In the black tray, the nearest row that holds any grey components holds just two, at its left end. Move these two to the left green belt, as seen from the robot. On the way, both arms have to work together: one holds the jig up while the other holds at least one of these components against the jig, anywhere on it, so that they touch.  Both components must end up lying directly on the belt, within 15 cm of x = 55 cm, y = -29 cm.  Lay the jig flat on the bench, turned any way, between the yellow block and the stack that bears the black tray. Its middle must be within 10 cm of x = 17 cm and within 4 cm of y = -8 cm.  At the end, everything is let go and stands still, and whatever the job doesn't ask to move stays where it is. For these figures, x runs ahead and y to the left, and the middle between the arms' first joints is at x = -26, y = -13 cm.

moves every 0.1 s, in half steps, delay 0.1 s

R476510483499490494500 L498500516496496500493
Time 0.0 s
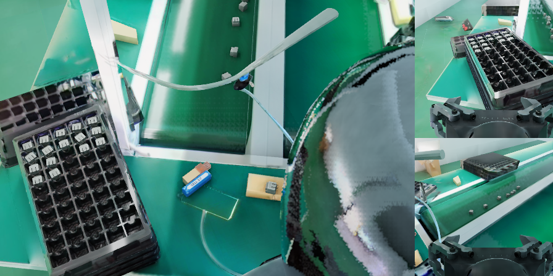C556 R601669406447559561574497567103e666628274 L426706307490558581599504510104e493672179

R452522468499478490500 L498502530492494497493
R448520467499478490500 L502494534496496498495e444504497
R452522468497478490492e504464519 L498494534496496500492e366428447
R444524463498474488492e505460523 L500502534492494497493
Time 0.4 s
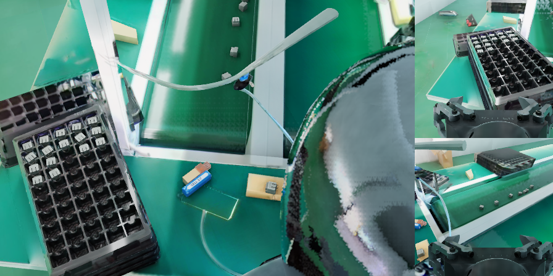C556 R593672401444563554565493576103e667626276 L424706313487561578599502515096e483672179

R454522466497478490494 L507510525490498499495
R452520466497478490494 L507506525490498499492e369434502
R446524463499476488495 L502502532490494497493e361438519
R450520468499478490500 L502502529492498499495
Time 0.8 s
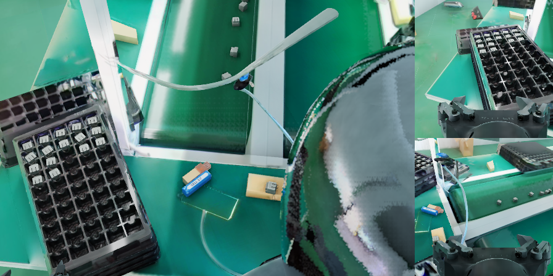C556 R584677394442569544551489585094e667620281 L424706319485566574598501520087e453657174

R452520468497478490495e500480532 L502500531494496497492
R446524465498476488500e499478540 L498500536492492497492e405476549
R452522468499478490500 L496500532494496499495e418476546
R449524470499478490495 L496500530494496499492
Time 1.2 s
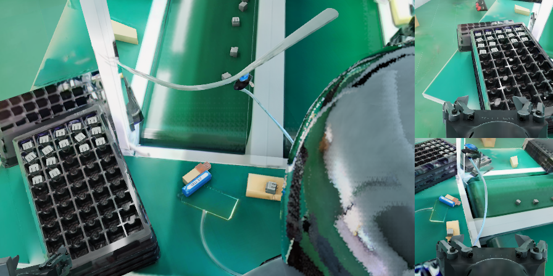C556 R574682388441574533535486593089e667617288 L424707325483570569597500524078e433652183

R443528469500478486495 L494502532492494497493
R449524470499480488500 L496498534494496499495e433478556
R449524473501480488495 L492500533494494499492e426464561
R444530477502478484500 L494502533492492497492
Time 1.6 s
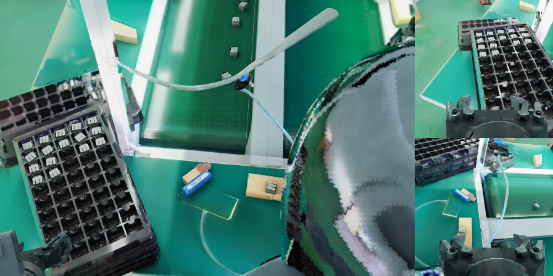C556 R564687383444579525520484597084e666616298 L424707332482574565596499528070e420649194

R447528475502480486500 L492498531494494499495
R450530480502480486500 L492496533494494499492e435436572
R446538481502480482500 L492500535494492497493e434432580
R448532481502482486500 L484496532494494501495
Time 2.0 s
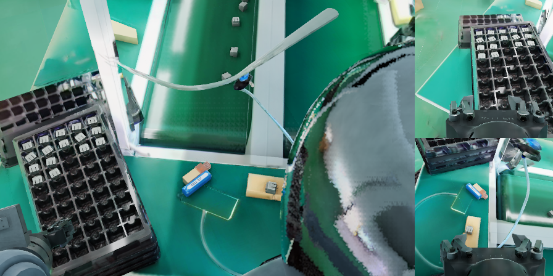C556 R553693379450585519504480598081e663616312 L424707338481578560594498533061e408643208

R448534483504482484494 L492498533494494499492
R447540489504482480494 L495496540494492497493e499560554
R449534486504482484500 L496498536496494498495e494532552
R452534494506484485500 L491496537496494500491
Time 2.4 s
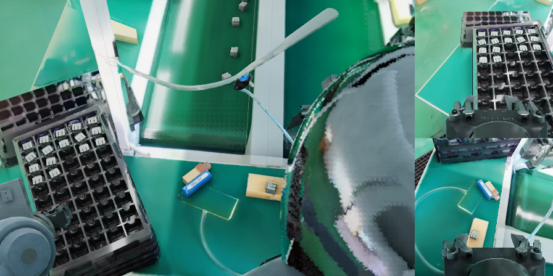C556 R542700376458590516489478597076e654615329 L423708344479581555593499537053e405648219

R450538496506482481500 L496502536492492497492
R458528501506484481500 L496498534495494495495e493520556
R460532501506486483494e400426578 L494496535494494497492e487500555
R452538500508482481494 L487498537492492499493
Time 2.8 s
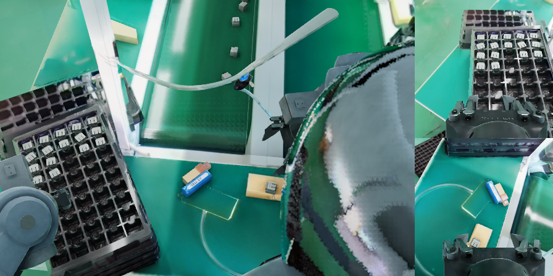C556 R532707374467593515475477594075e638602347 L423708350479584550591499541044e405655230

R458534499506484483500 L496498536494494497495
R456534499506486483500e378452553 L494500532494492497492e494500552
R452540498507484479500e355448550 L494500535494492497493e491492557
R456532501508484483500 L492498533494494497495
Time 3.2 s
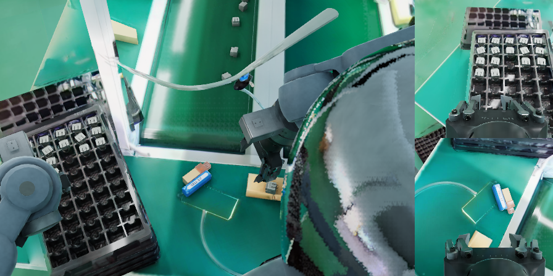C556 R522714373478596515461477589070e614592360 L422708357478587545589499546035e404657241

R455534508508486485495 L494502532494494497492
R449542506506486483495e363484519 L494504533494492497493e496490552
R448542510508486483500e360484511 L496504532494492497495e492478551
R453540520510488483500 L488504531494494499494
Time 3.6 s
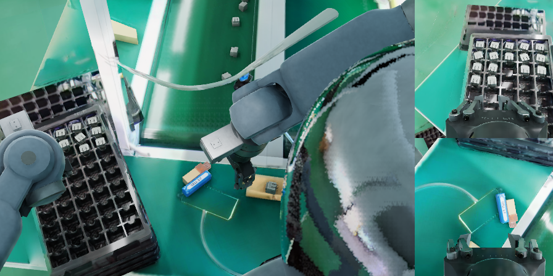C556 R511722373488598518449478583066e587588365 L422708363478589540587499550026e404657251

R450542526508490485500 L492512529496496500495
R455542525508492487500e386508490 L493516525496496498500e496482530
R471526521507496491500e417494484 L494510513e487468521
R477518521507496493500 L487506508
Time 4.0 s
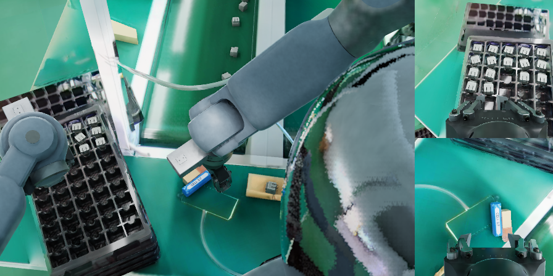C556 R502730376496597523441480578066e565590365 L421711369478591536586500552022e404655258

R477520521505496495500 L491512507
R480522516503496494500 L493514507
R484518512503498494500e455506488 L499514506e489468509
R485512510504498497500e461504487 L498512504e485458508
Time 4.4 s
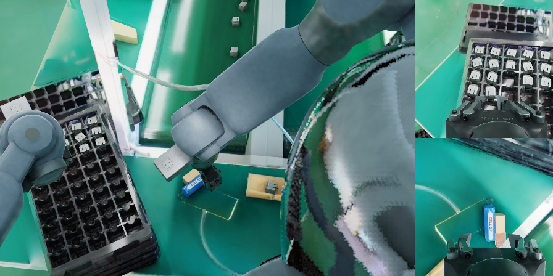C556 R498734379500597525438480576066e555591363 L420713370478591536585500552022e403653259

R487508510504496497500 L490502503
R493508511 L494502503
R493510507 L498506504e491474507
R493510507502500496500 L498506504e489466509
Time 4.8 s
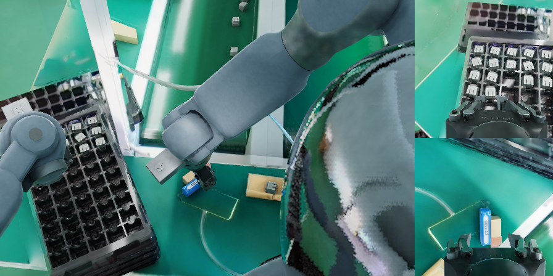C556 R495736381501596527436480574066e550592362 L420714371478591536585500552022e401648260

R491508505 L492502501
R490506503500498498500 L494502501
R494504503 L496502501
L496500501e497486506
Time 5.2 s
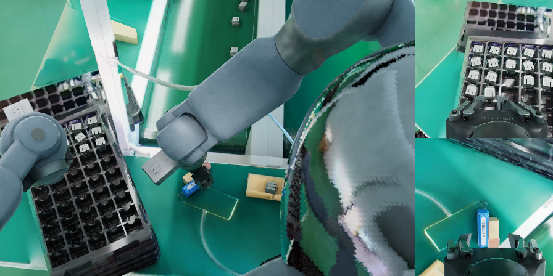C556 R494737382503596528435481574066e548595362 L419715371478591536585500552022e400644261

Le497486506
L496498501
hold
hold
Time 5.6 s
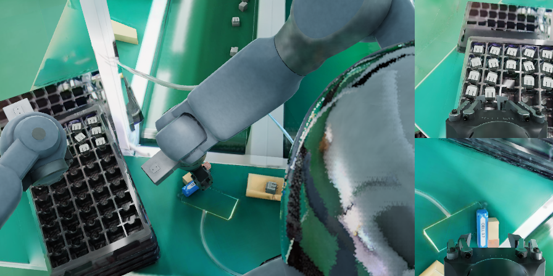C556 R494737382503596528435481574066e548595362 L419715371478591536585500552022e400642261

R502504500500500498495 L498504502
R502508502498500498495 L496508503
R502512502496500498500 L495510505500502500500
R501510504 L499512506e497482510
R501512504496500498500 L499512506e495478509
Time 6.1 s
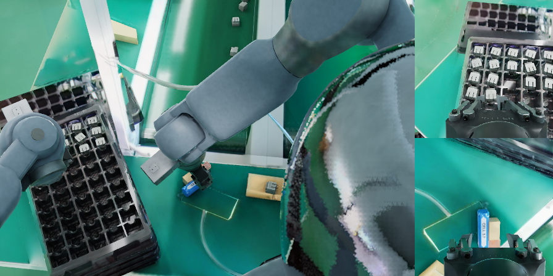C556 R494739382505596527435483574061e548597362 L418716372478591536586500552022e400642261

R501510504 L493508505500502502500
R499510506498500498500 L494508503
R500512502 L498510502
R500512502 L500512504
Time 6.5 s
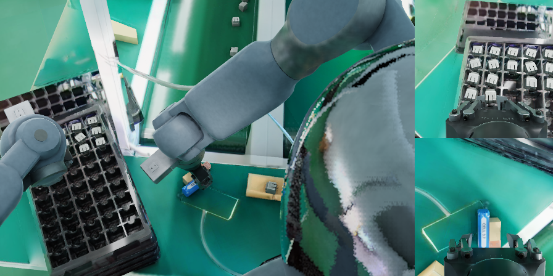C556 R495741383507597525434486574061e548599363 L418718373478590537586500551022e399640263

R502510502 L500514504e499486508
R501510504498500498500 L500514502e497484508
R501512504 L496508503
R498512504 L496506503
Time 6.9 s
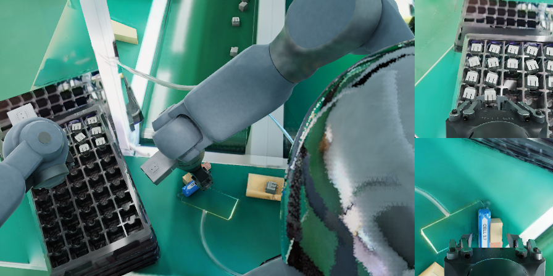C556 R495743383508597524434487574061e548602363 L418721373478591536586500551022e399638264

R500510502 L498506504
R500510502 L502508502
R500506502 L500508502
L500508502e499488508
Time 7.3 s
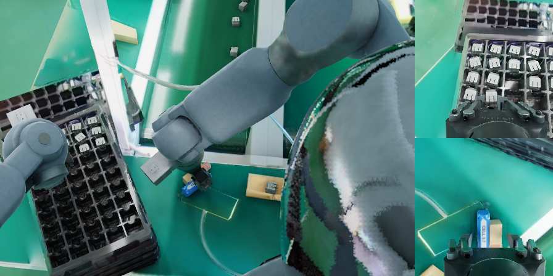C556 R495745384508597524434487574061e548604363 L417722373478591536586500551022e399638264

R500500500500500500464 L500506502500500500485e499486506
R500500500500500500464 L500502500500500500485
R502500500500500500475 L502502500500500500491
R502502500498500500483 L502502500500500500491
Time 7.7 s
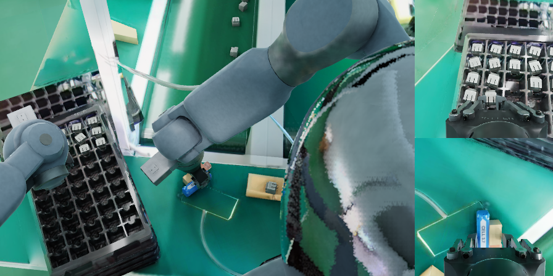C556 R495745384508597524434487574043e548604363 L417723374478590537586500551017e399637265

R502500500498500500483 L502502500500500500491
R502500500500500500483
R502502500
R502502498
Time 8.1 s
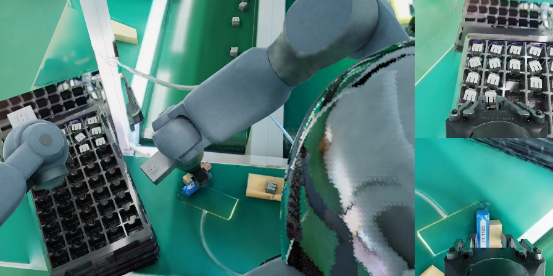C556 R495745384508597523434487574043e548604363 L417723374478590537586500551017e399637265

R500500500 L500500500
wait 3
R501482490 L500486500
R500464482 L500472500
R499452476500500504490 L498448504
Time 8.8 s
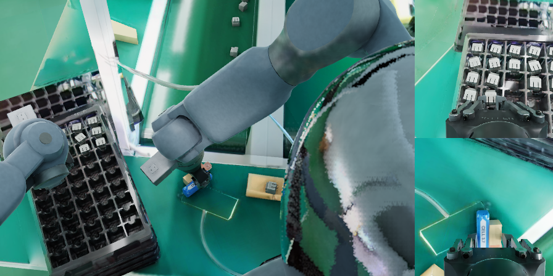C556 R495743383508597524434487574043e549602364 L417722373478591536586500551017e399636265

R503450472497500508490 L496432503
R508456471495500511490 L520434500506506501490
R509462473494500515490 L545444492508512501490
R509470475492500515490 L552458486506512501490
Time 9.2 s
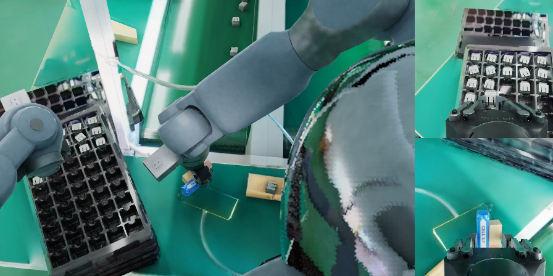C556 R495734378502598522435484575043e556595364 L420710373479590538587500548017e398633263

R509474477492500515490 L556470489510516501490
R506476481494500517490e544468499 L564482486512522501490e493486477
R508480481494500515490e535466496 L565492482510522501490e495486477
R512484485494500515490 L565488482510522501490
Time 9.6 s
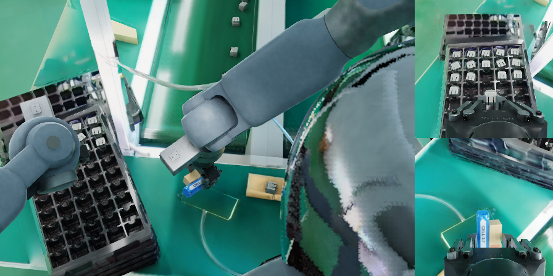C556 R496729374490598517438480576043e567591366 L432706371484587546593498537017e397631260

R512486485494502517490 L569488482512524501490
R512488485494502515490 L563492482510522499490
R510490483492500513490e533482496 L565494480510520499490
R510490487494500515490e531480494 L567492482512522501490
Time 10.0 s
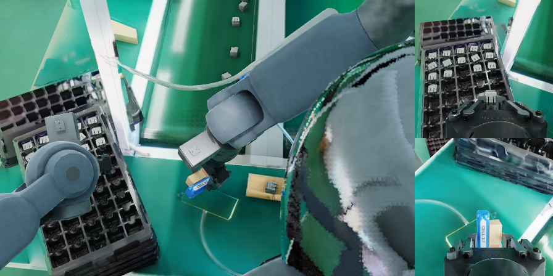C556 R498726371478597512441477577043e577588366 L445704368491583555598496521017e396631256

R511490491496500516490 L573496479510522501490
R512492487494502515490 L569498480510520501490
R510492487492502515490 L573498481510522499490
R509492489492500515490 L573500479508520499490
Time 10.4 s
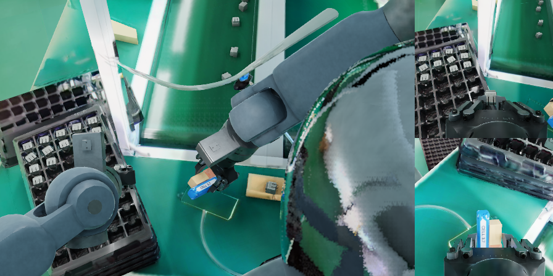C556 R499724369467594509444473578043e585587365 L459703365499578563600497505017e396632255

R509492489494500515490 L571502481508518501490
R509494489494502515490 L577504483508520501490
R508494487494502515490 L575504483508520499490
R508494487494502515490 L572504485508518499490
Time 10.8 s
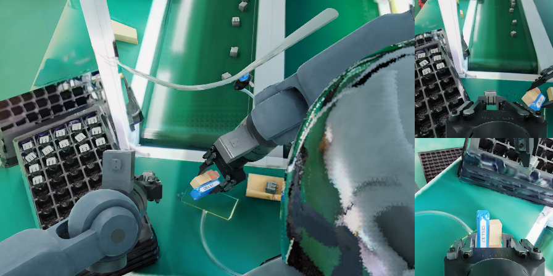C556 R500723368456590505448470580043e594589365 L473704362508574567600498491017e397635256

R508494485492500515490 L575506483508518499490
R510496487492500515490 L568506484508516499490
R507498493495502509490 L544504489504510500490
R505500495 L535502492504508500490
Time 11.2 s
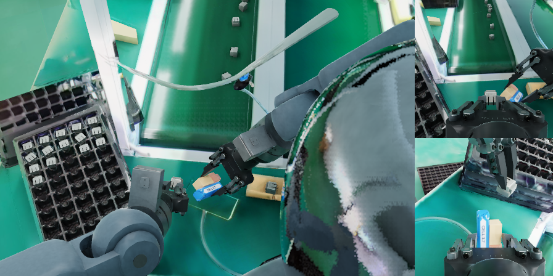C556 R501722366447585501451469581043e602591364 L486705359515570569598498480017e398639260

R500498496 L533500494504508500490
L535504490502508498490
L527500495504506500490
L523502495502504500490
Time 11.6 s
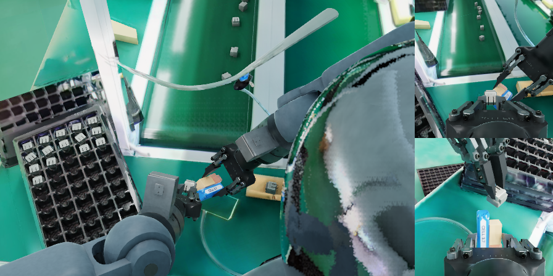C556 R502722365447585501452469582043e603592364 L493706358519569570597499474017e399641263

L519500496502504500490
L514498498
L512498498502502498490
L512498498502504498490
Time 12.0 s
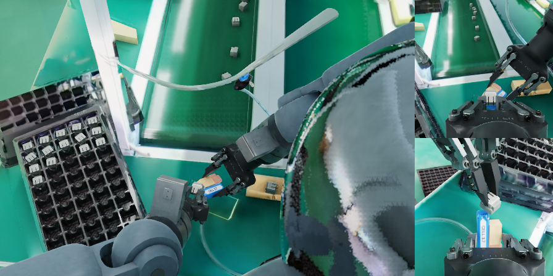C556 R502721365447585501452469582043e603592364 L496707357520568570596500472017e400642265

L512500498
L510498497502502500490
L506498499
hold
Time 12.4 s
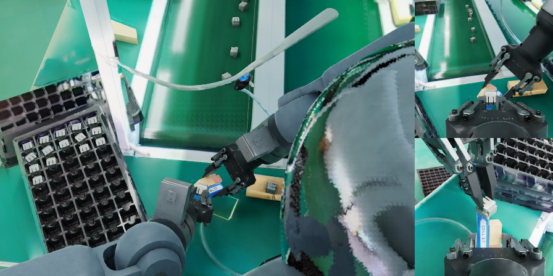C556 R502721365447584501452469582043e603592364 L498707357522567570595500470017e401643266

hold
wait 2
L502502500
L500508500
L500512500
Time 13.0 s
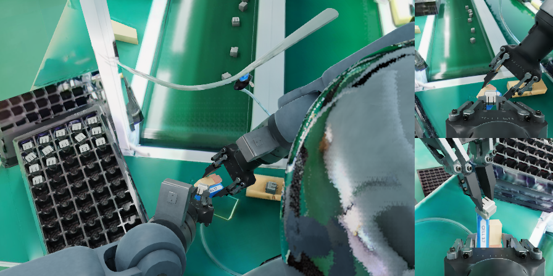C556 R502721365447584501452469582043e603592364 L499707357522567571595500470017e401643266

L498510502
L498508502
L498510502
L498510502
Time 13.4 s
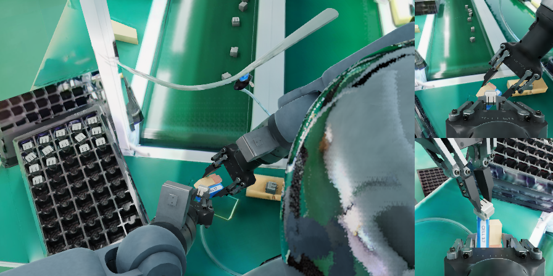C556 R502721365447584501452469582043e603592364 L499708357522567571595500470017e401644266

L500510500
L500508500
L498508500
L498508502
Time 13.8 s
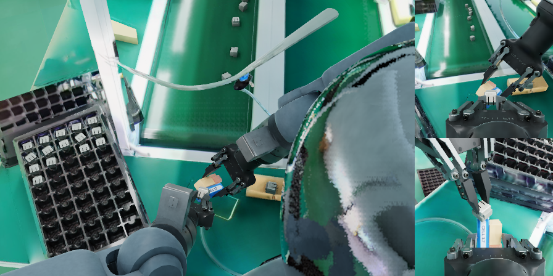C556 R502721365447584501452469582043e603592364 L499710357522567571595500470017e401644266

L498510502
L498510502
L500500500
R496498498
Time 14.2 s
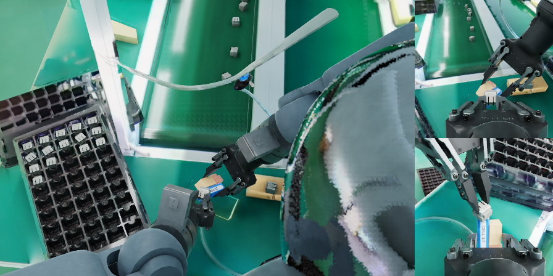C556 R502722365447585501452469582043e603592364 L499710357523567571595500470017e401645266

R496498498
hold
hold
L500502500
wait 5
L496486503
L491472505
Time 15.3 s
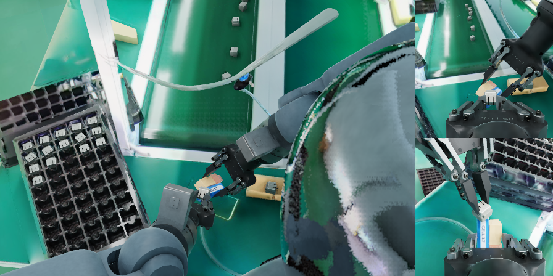C556 R502722365447585501452469582043e603592364 L499710357522567571595500470017e401644266

L476474531504500499490
R507504505 L465488554
R507504507 L451500568
R505504505 L466500546
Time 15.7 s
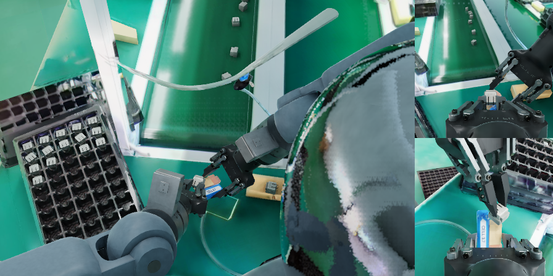C556 R501721364446584500452469582043e603592364 L495707363524566571595499469017e400642265

R505504505 L474512545504492500490e507516507
R505502507 L483524554508492499490e512532514
R505502507 L480532564508490499490
R505504505 L483522542504494499490
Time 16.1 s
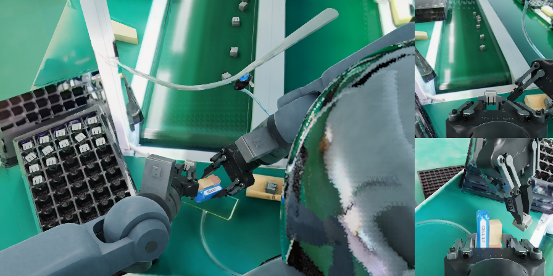C556 R501721364446584500452469582043e603592364 L491710374521564574596500473017e402644268

R505504505 L485522542506494499490
R505504505 L481528556508490499490
R505504505 L480538562508490499490
R505504505 L483526540506494501490e515528508
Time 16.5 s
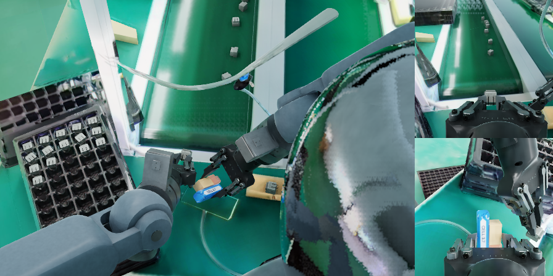C556 R501721365446584500452469582043e603592364 L489715384518559578598500478017e405649272

R503502504 L485528540504494500490e517530508
R501500504 L489528555504492499490
L484534565506492499490
L485522542504494499490
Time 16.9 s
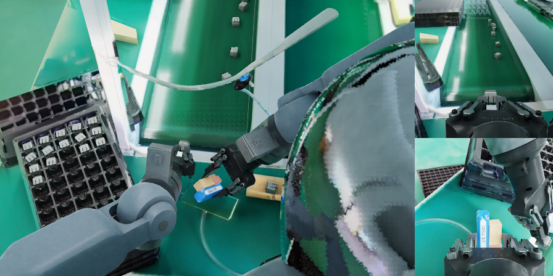C556 R502721365446584501452469582043e603592364 L487721394515557581598500482017e409655276

L487524543
L493526558502496500490
L489530569502494500490e536534531
L488520545e524526515
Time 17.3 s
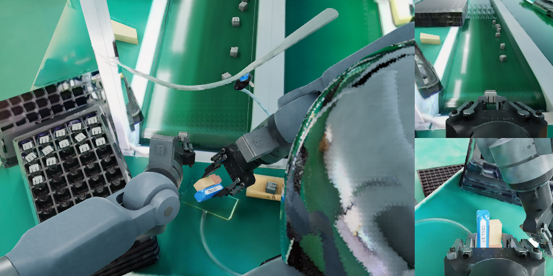C556 R502721365446584501452469582043e603592364 L487726404513555582599500484017e413658282

L491522543498496502490
L499526556
L502526569496498501490
L490518545
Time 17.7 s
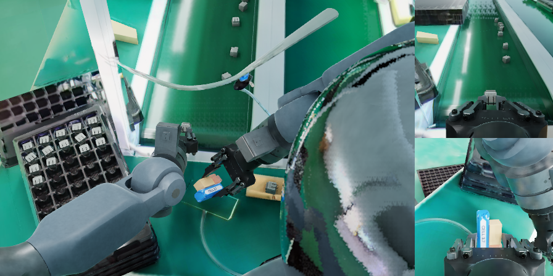C556 R502721365446584501452469582043e603591364 L488732414512557581599500485017e420663288

L490516547498498502490e527512524
L497526558496498501490e540516533
L502530569494498501490
L493518543
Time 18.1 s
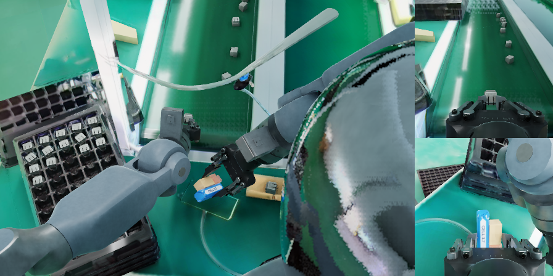C556 R502721365446584501452469582043e603591364 L489737424512560579599500486017e427665296

L486520545496498501490
L496532552492498501490
L499530554492498503490
L490520535494498503490
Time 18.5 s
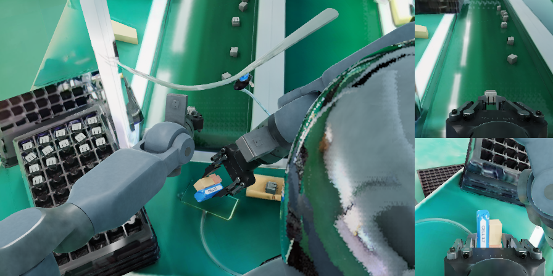C556 R502721365446584501452469582043e603591364 L491742434512564576599499486017e435665303

L483524524492498503490
L489528521490498503490
L496522520490498501490
L492518517492498501490
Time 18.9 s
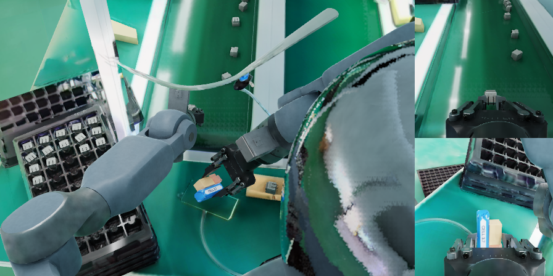C556 R502721365446584501452469582043e603591364 L491747439510569572599500486017e442664309

L488514515494498503490
L493512511
L495510509496500501490
L493510507
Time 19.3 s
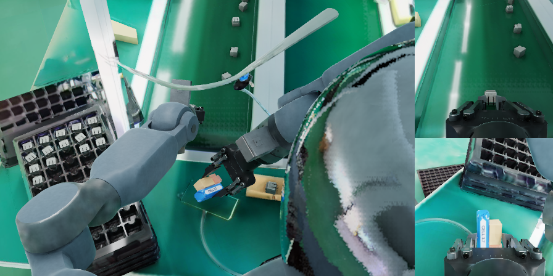C556 R502721365446584501452469582043e603591364 L490750441509572569599500486017e447663312

L493506505
L494510501
L496510501
L498508502500500500517
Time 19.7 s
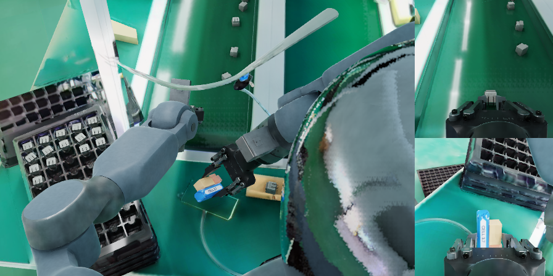C556 R502721365446584501452469582043e603591364 L490752442509573568599500486017e448663313

L498502502500500500517
L498500502500500500513
hold
hold
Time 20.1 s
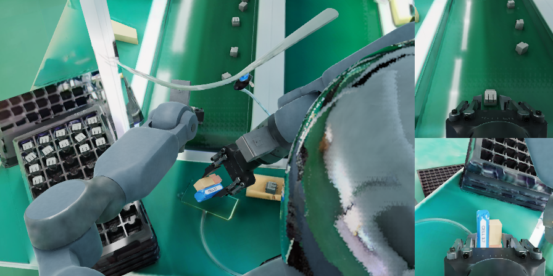C556 R502721365446584501452469582043e603591364 L490752442509573568599500486032e448663313

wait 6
L496474483510500499500
L494448467518500498500
L502460466515500496500
L517462460513502496500
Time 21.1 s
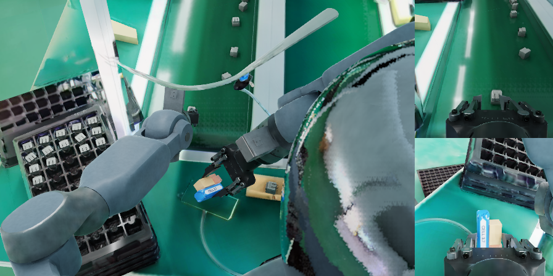C556 R502721365446584501452469582043e603591364 L487747438508568573599501488032e440664308

L508456449512502498500
L499460445510502497500
L507462444508502497500
L506466436508502497500e457514440
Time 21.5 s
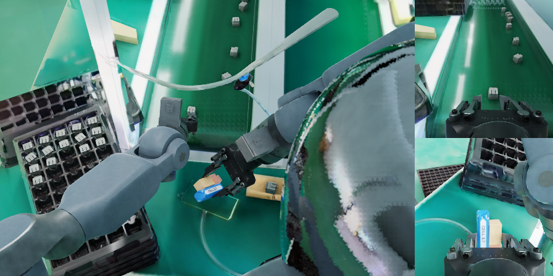C556 R502721365446584501452469582043e603591364 L486739429509561578599501487032e430665299

L502468432506502497500e458516434
L504480452
L505474456504502499500
L497468443506500499500
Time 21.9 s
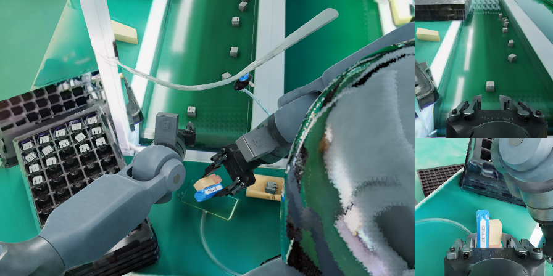C556 R502721365446584501452469582043e603591364 L486733418511558581599500487032e423666289

L493470431506500499500
L506478454
L499476458500498498500
L487468446
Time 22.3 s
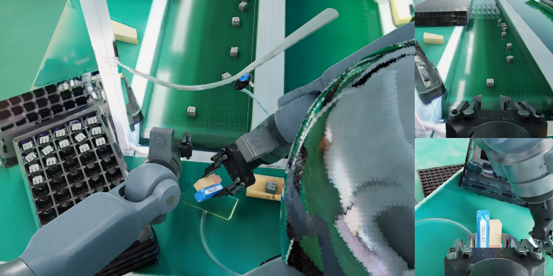C556 R502721365446584501452469582043e603591364 L484728408510556582599501487032e417665280

L482464437498496498500e473496442
L495476459e487504462
R494506501505494493490 L493474461496496498500
R488512501510486487490 L476468451494492499500
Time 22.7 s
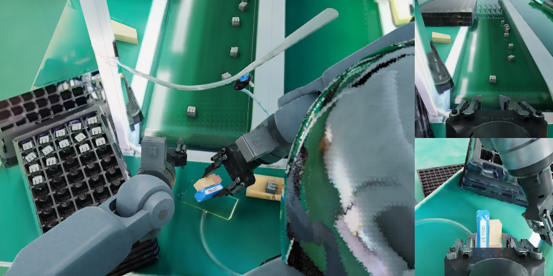C556 R502722365448585501451469581043e602591364 L481723398508557582600500490032e412664272

R478510499512482485490 L471460444494490499500
R486504502509490491490 L489474462496496500500
R484504500509490491490 L486472464494496499500
R486510500510486485490 L471468454490490499500
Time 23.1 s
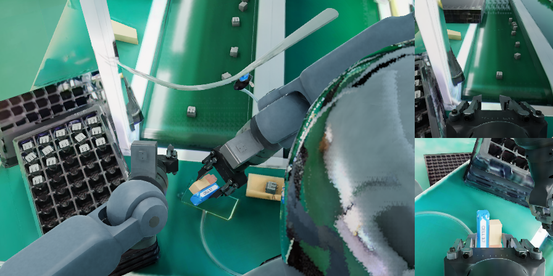C556 R499724365455589503441468575043e593589365 L475717389504561580600500496032e409661266

R478508499510484485490 L466456451490488501500
R485504504507490491490 L482470468494494499500
R486506500507490491490 L475472471494494499500
R484510502512486487490 L457476460488490499500
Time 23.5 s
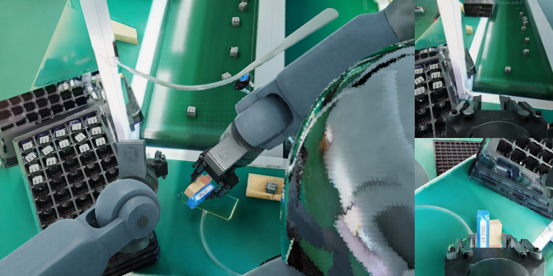C556 R497726365464593504432470567043e582587365 L469712381498566575600499503032e405656262

R478510499512484485490 L449466459490488499500
R486504500507490491490e475508503 L469476474494494499500
R486504502507490491490e479512503 L466486482492494499500
R486512500510488487490 L444490477488490499500
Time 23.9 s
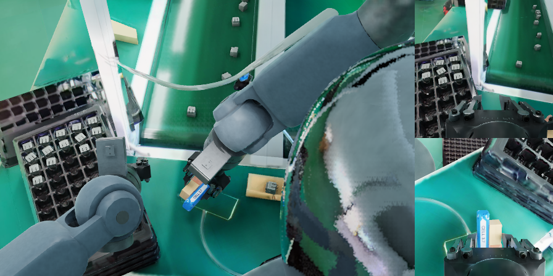C556 R494727366472596508424473559043e573586365 L461708374495571570600499509032e402651256

R476512497512484485490 L427484475488488501500
R486508498507488491490 L456490484492492501500
R484510500507488491490e477518503 L455496492492492499495
R484516502510486485490e468526502 L441504489488490497495e488464486
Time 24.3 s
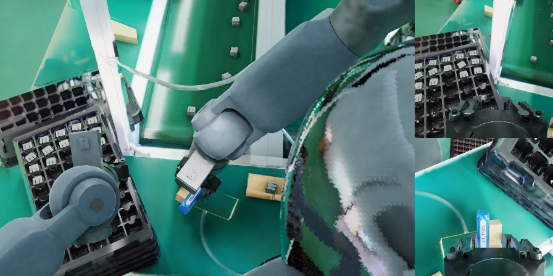C556 R492729366480597512417476550043e564587364 L450706370491577563599499515031e400646252

R474518495510486485490 L416502492488488499500e486456482
R482510498505492493490 L446502493492492499500
R484518502505490493490 L448504494492492499500
R483530506510486487490e460538499 L439506488488492499500
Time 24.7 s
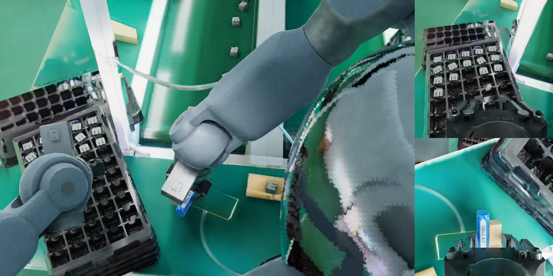C556 R488732366487598516411481542043e557591363 L439707368489581557598498521028e398640250

R478536501510484485490e454550498 L418502492488488499500
R482524498505492491490 L448502496492492499500
R484522500505494495490 L448504494492492499494e494474497
R487530504505494495490e493550507 L439506490488490497494e492468497
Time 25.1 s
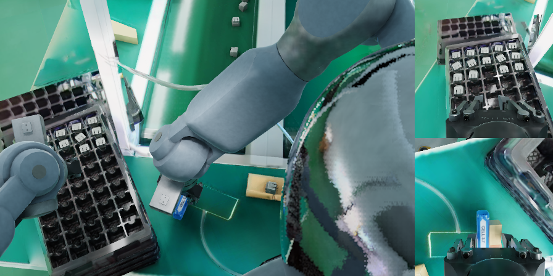C556 R485738367494597521407487533043e549598363 L428708367487586550596499527027e397638248

R488534499503494494490e499562512 L425502491488488499500
R488526499502498496490 L446502493492492499500
R492514499 L462514499496494500500
R494508497 L473522507
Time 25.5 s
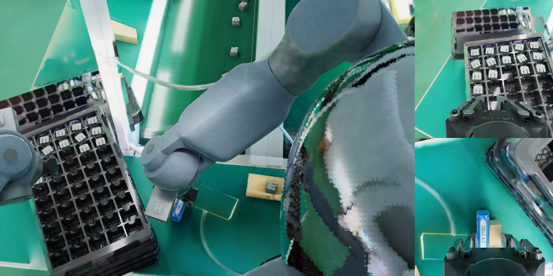C556 R484743368497597524405489530043e548606364 L416709366486589544595499532022e396633248

R496508498e521530511 L479526505496496500500e498486514
R496506498e525536513 L485522504e498482516
R499508494 L485512506
R497504496 L487512504498498500500
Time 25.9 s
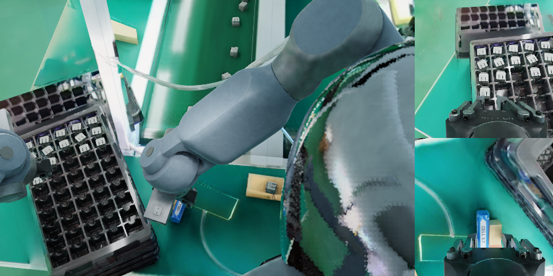C556 R484744368497597524405490530043e551611365 L412713367485590542594500534022e396632250

R498504498 L492512503
Re519524508 L494510501e499484510
R498504500e523528509 L492510501e497478510
R499506496 L490508503498498500500
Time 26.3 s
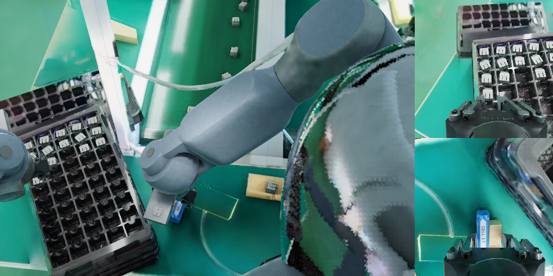C556 R483745368497597525405489529043e552613366 L411715367485590541594500534022e396631252

R497502496 L492506503
R498502498 L498504502
Re510512503
R496502498e510512503
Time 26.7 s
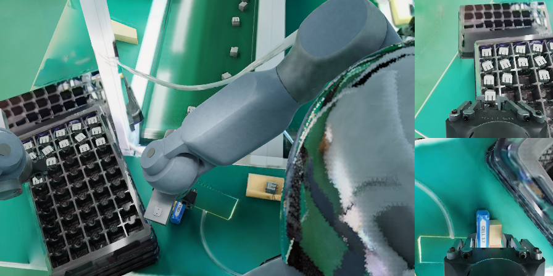C556 R484745368497597524405490530043e553615367 L409716368485590540594500535022e396630253

R499502496
R498502498
hold
R498502498
R498500498
R498500498
R498500498500498502514 L500506500
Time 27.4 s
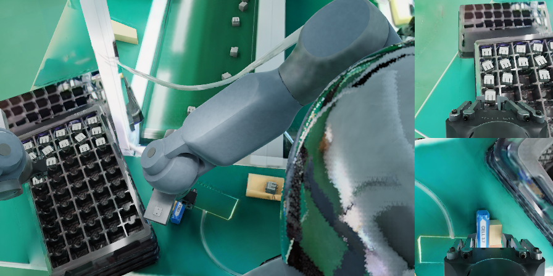C556 R484745368497597524405490530043e554616367 L409716368485590540594500535022e396630253

R498500498500498502513 L500510502
R499500496498500500511 L501512504
R499500494e512520503 L502508502
R499500496e514522504 L500508502e499482510
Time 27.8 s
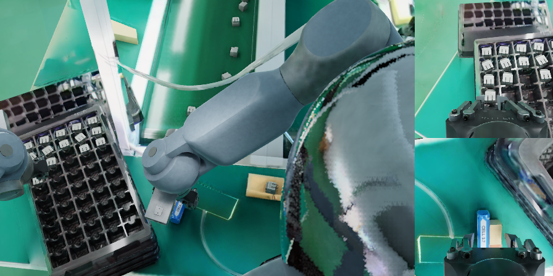C556 R483745368496597524405489529055e555617367 L410717368485591540594500535022e396630254

R499502496 L498510504500498500500e499478512
L497510506
L500506504
R500496498e510512503 L500508502
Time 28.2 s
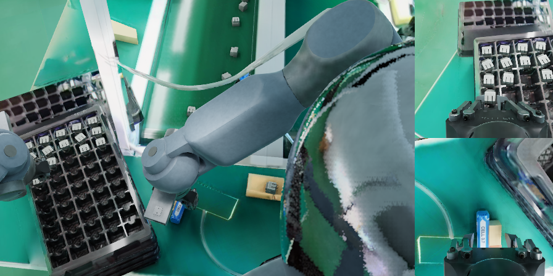C556 R483745368496597524405489530055e557619368 L409719369485591539593500536022e396627255

R500490498e514512504 L498510504
R500490496 L500512502e499484510
R499494494 L500508502e499480510
R500492496 L498502504
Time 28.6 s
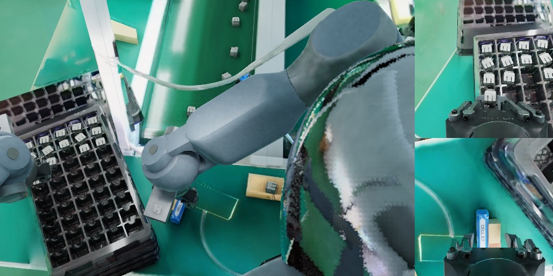C556 R483744368496597524405489530055e558620368 L409721369485591539593500536022e396626257

R500488498 L500506504
R498486500 L500508504
R498490498e512510501 L500506502
R500490498e514512504 L498504502e499484508
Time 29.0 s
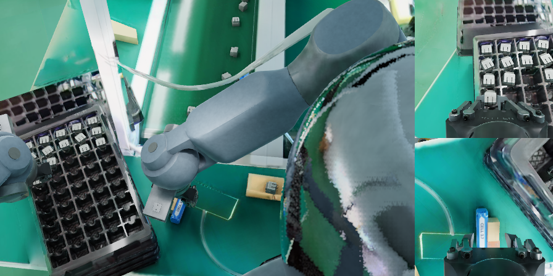C556 R483741368496597524405489530055e559619368 L409722370485591539593500536022e396625258

R501492494 L500506502e499480510
R499488496 L498506502
R500490498 L500506500
R500494498 L500504498500500500486
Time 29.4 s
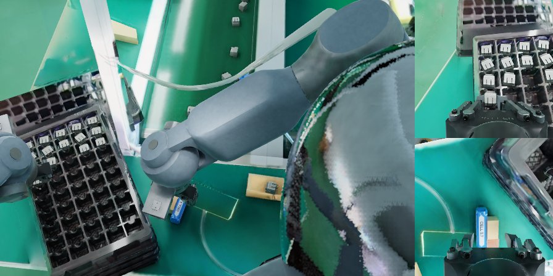C556 R483740368496597524405489530055e561620368 L409723370485590540593500536021e396623259

L500504498500500500486
L500502498500500500491
L500502498500500500491
L500502498500500500491
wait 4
R513478494495502507500 L500488500
R524454489488504515500 L500474500
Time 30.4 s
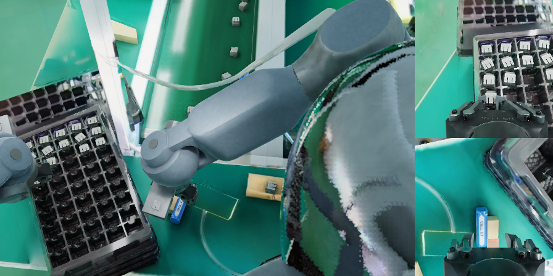C556 R484738367496597523405489530055e563619369 L409723370485591540593500536017e396623259

R540454489486504516500 L500448502
R550466486486504516500 L499430506
R552480486488504515500 L523434507506502501490
R546484490490502513500 L550448504510506501490
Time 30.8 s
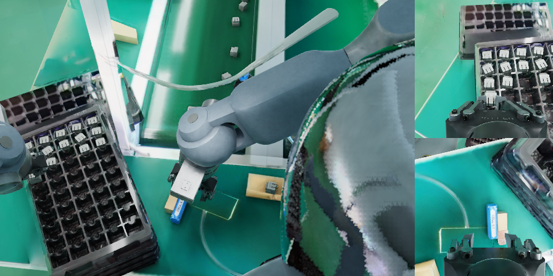C556 R492731366485598514408481535055e582616371 L409714370485591540593500536017e395620257

R540486489491502511500 L563460500508508501490e499480494
R537486491491504509500 L566470504512510503490e500484498
R537486491491502511500 L572482507514514504490
R539486493491502511500 L581494500514516502490
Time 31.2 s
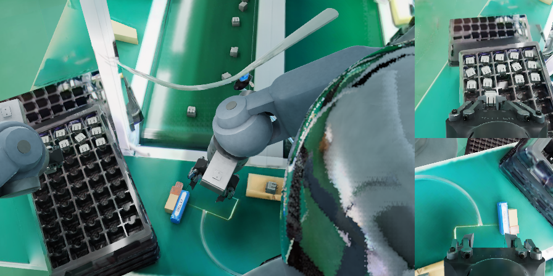C556 R501728364478597508411476539055e598616369 L421707370485587547595499531017e395618255

R527492497495502505500 L550496500510508501490
R523492495495502507500 L551496498508508501490
R533490492493502509500 L562490504512512503490
R543490495491504509500 L580494502514514504490
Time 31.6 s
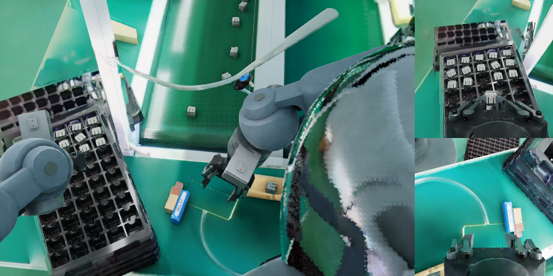C556 R507725363472596504413473541055e609616366 L432705371487582555597499524017e395619255

R525494495493502505500 L554496501508510501490
R527494495495502507500 L554500503508510501490
R533490492493502509500 L561496512514512502490
R543490495491504509500e561492465 L582500506514514502490
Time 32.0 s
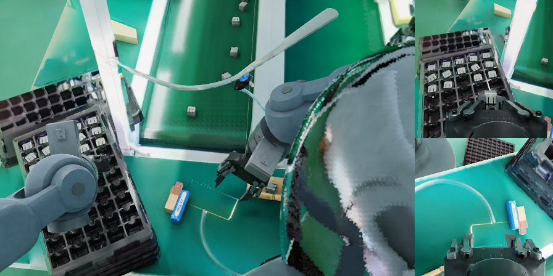C556 R513723362466594500416470544055e620615361 L444705372490577563599499517017e396621258

R525494497495502505500 L550500502508508501490e504524515
R512500499 L551508510506510501490e506530519
L555510525512512501490
L569514529514514502490
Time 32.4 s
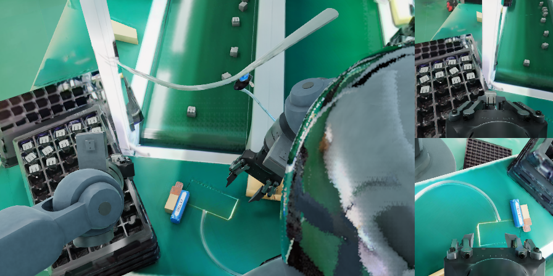C556 R518722362463593497417469546055e627614357 L456706374495572569600499509017e397625262

L540510517508508501490
L534518522506508499490
L539522539510510499490
L549532542508512501490
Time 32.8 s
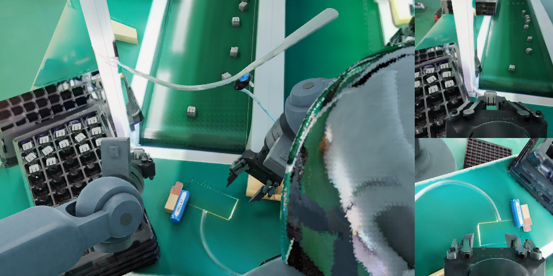C556 R518722362463593497417469546055e627614357 L466708379500566575600499501017e399630269

L529520530506506501490e513532524
L524520531506506499490e514536518
L535528541508508499490
L542532550510510499490
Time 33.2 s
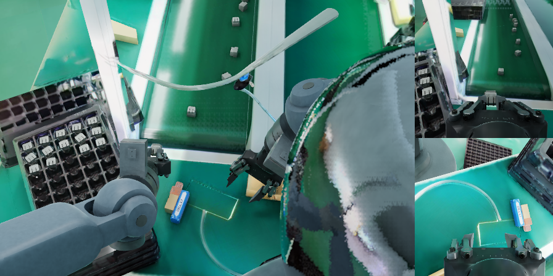C556 R518722362463593497417469546055e627614357 L474714386506562578600499494017e402636276

L524522531506506501490
L518524532504506500490
L533526546508508501490
L538534551508508501490e530542534
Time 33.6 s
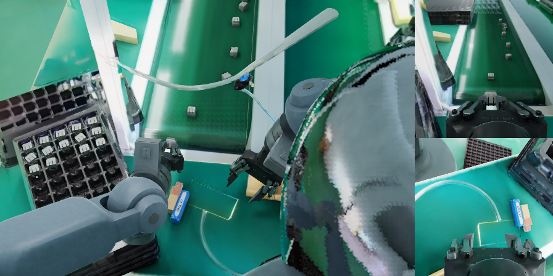C556 R518722362463593497417469546055e627614357 L482719394511558581599499487017e406641282

L522522533504506500490e520532517
L513522538502504500490
L524524553
L531530560502504500490
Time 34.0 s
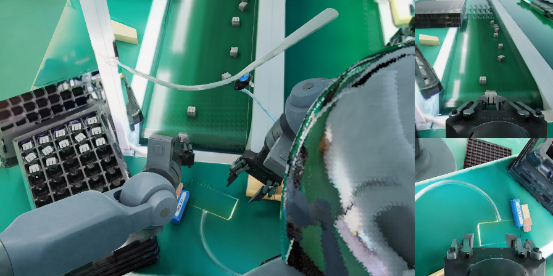C556 R518722362463593497417469546055e627614357 L488724402515556582598500482017e411647288

L515518540
L506518545500500502490
L517524557498500502490
L524528565496500501490e548530538
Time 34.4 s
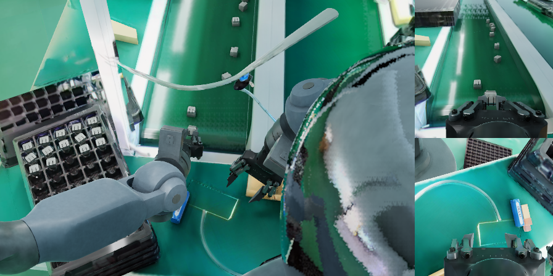C556 R518722362463593497417469546055e627614357 L493730411517556581598500480017e417650295

L507518543e528522520
L504518545498498502490
L513526558496500501490
L520528567494500501490
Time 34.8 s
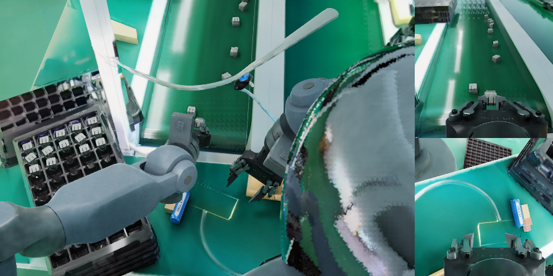C556 R518722362463593497417469546055e627614357 L497735420517559579598500479017e425654302

L500518546
L498518546496496501490e538514521
L507528553492498501490e553518529
L515530554492498501490
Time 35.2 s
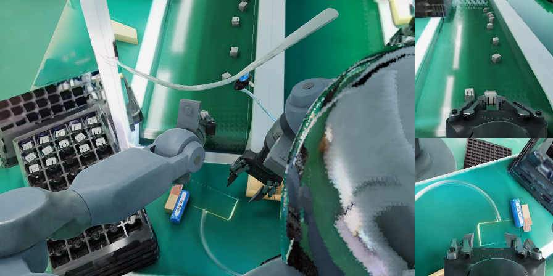C556 R518722362463593497417469546055e627614357 L500740430517562576598500479017e434656308

L497520538494498503490
L493520525492498503490
L495522524490498503490
L501520522490498503490
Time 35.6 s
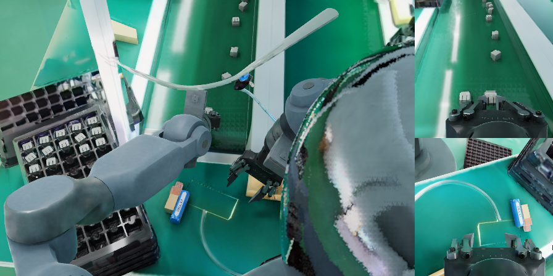C556 R518722362463593497417469546055e627614357 L502746436516567572598500479017e443658314

L496516520492498503490
L494512517e525508509
L496508516496498501490e522508505
L499510510
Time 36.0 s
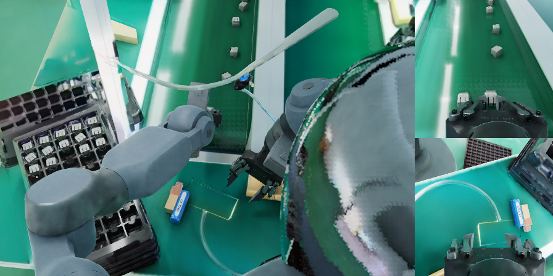C556 R518722362463593497417469546055e627614357 L502750439514571569598501479017e449658317

L501504510496500500490
L497508506
L497506506
L500506504
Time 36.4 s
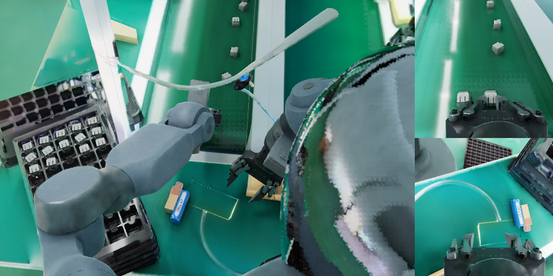C556 R518722362463593497417469546055e627614357 L502752440514573567598500479017e451659317

L502504502500500500517
L502500502502500500517
L502498502502500500513
hold
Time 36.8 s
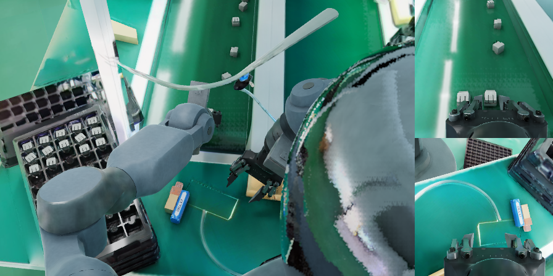C556 R518722362463593497417469546055e627614357 L502753440514573567598500479030e452659317

hold
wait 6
L498472484508500497500
L494446465519500496500
L493438443521502495500
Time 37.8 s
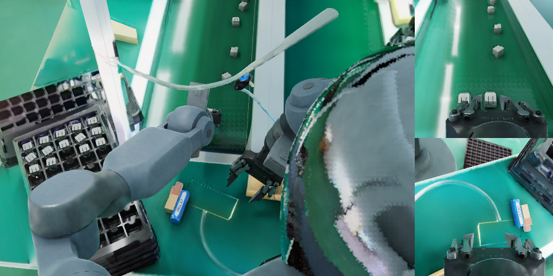C556 R518722362463593497417469546055e627614357 L501748439513569571598501481032e447659315

L507440428519504492500
L510456437513504496500e440514444
L510474453504502497500e467514460
L508486465502502496500
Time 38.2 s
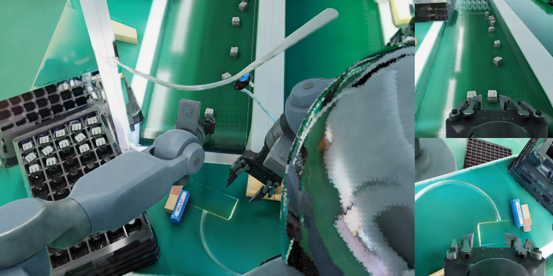C556 R518722362463593497417469546055e627614357 L499738428515560579598501480032e432660304

L499488474
L497494477
L500496482500500498500
L498498486
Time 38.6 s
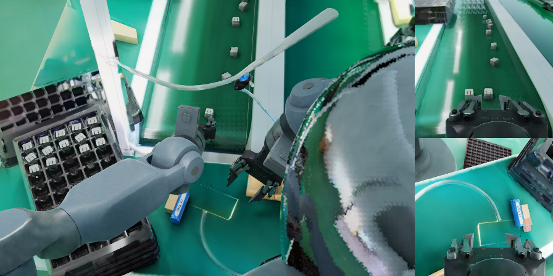C556 R518722362463593497417469546055e627614357 L499735423517558580598500479032e428660301

L496498485502500500500
L496496487
L498500486
L498500488
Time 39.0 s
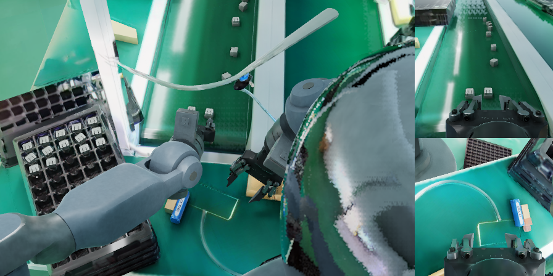C556 R518722362463593497417469546055e627614357 L498733421517557580598500479032e426660299

L497502492
L497504496
L499506496
L499506496
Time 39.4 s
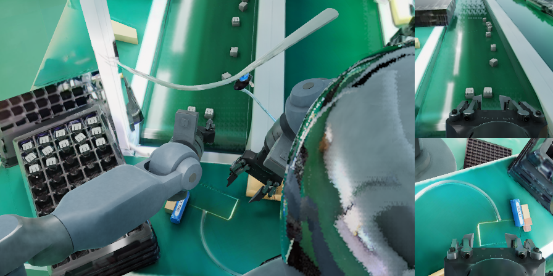C556 R518722362463593497417469546055e627614357 L498733420517557580598500479032e426660298

L499506496
L498504498
L498504498
L498504498
L498504498
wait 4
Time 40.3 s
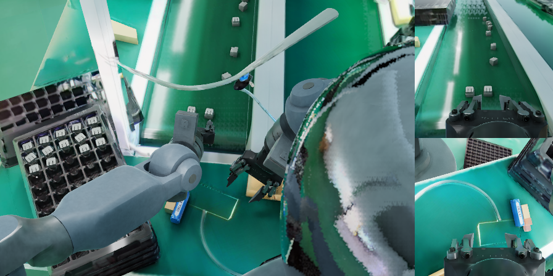C556 R518722362463593497417469546055e627614357 L498733420517557580598500479032e426660298

hold
hold
hold
hold
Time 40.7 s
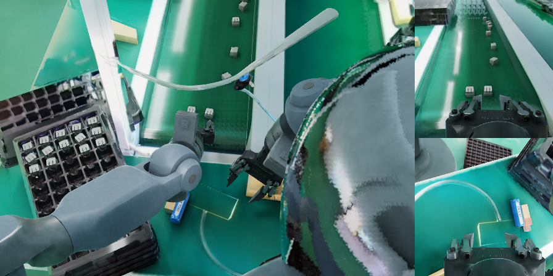C556 R518722362463593497417469546055e627614357 L498733420517557580598500479032e426660298

hold
hold
hold
hold
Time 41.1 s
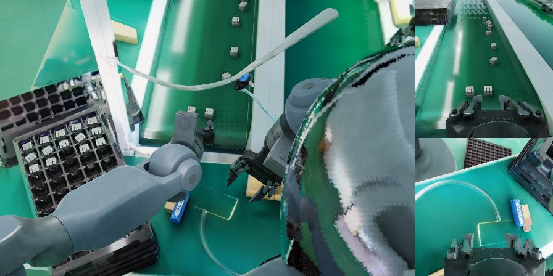C556 R518722362463593497417469546055e627614357 L498733420517557580598500479032e426660298

hold
hold
hold
hold
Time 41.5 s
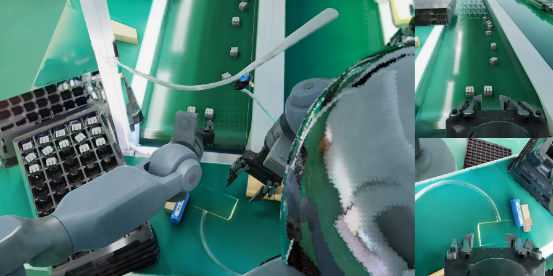C556 R518722362463593497417469546055e627614357 L498733420517557580598500479032e426660298

done
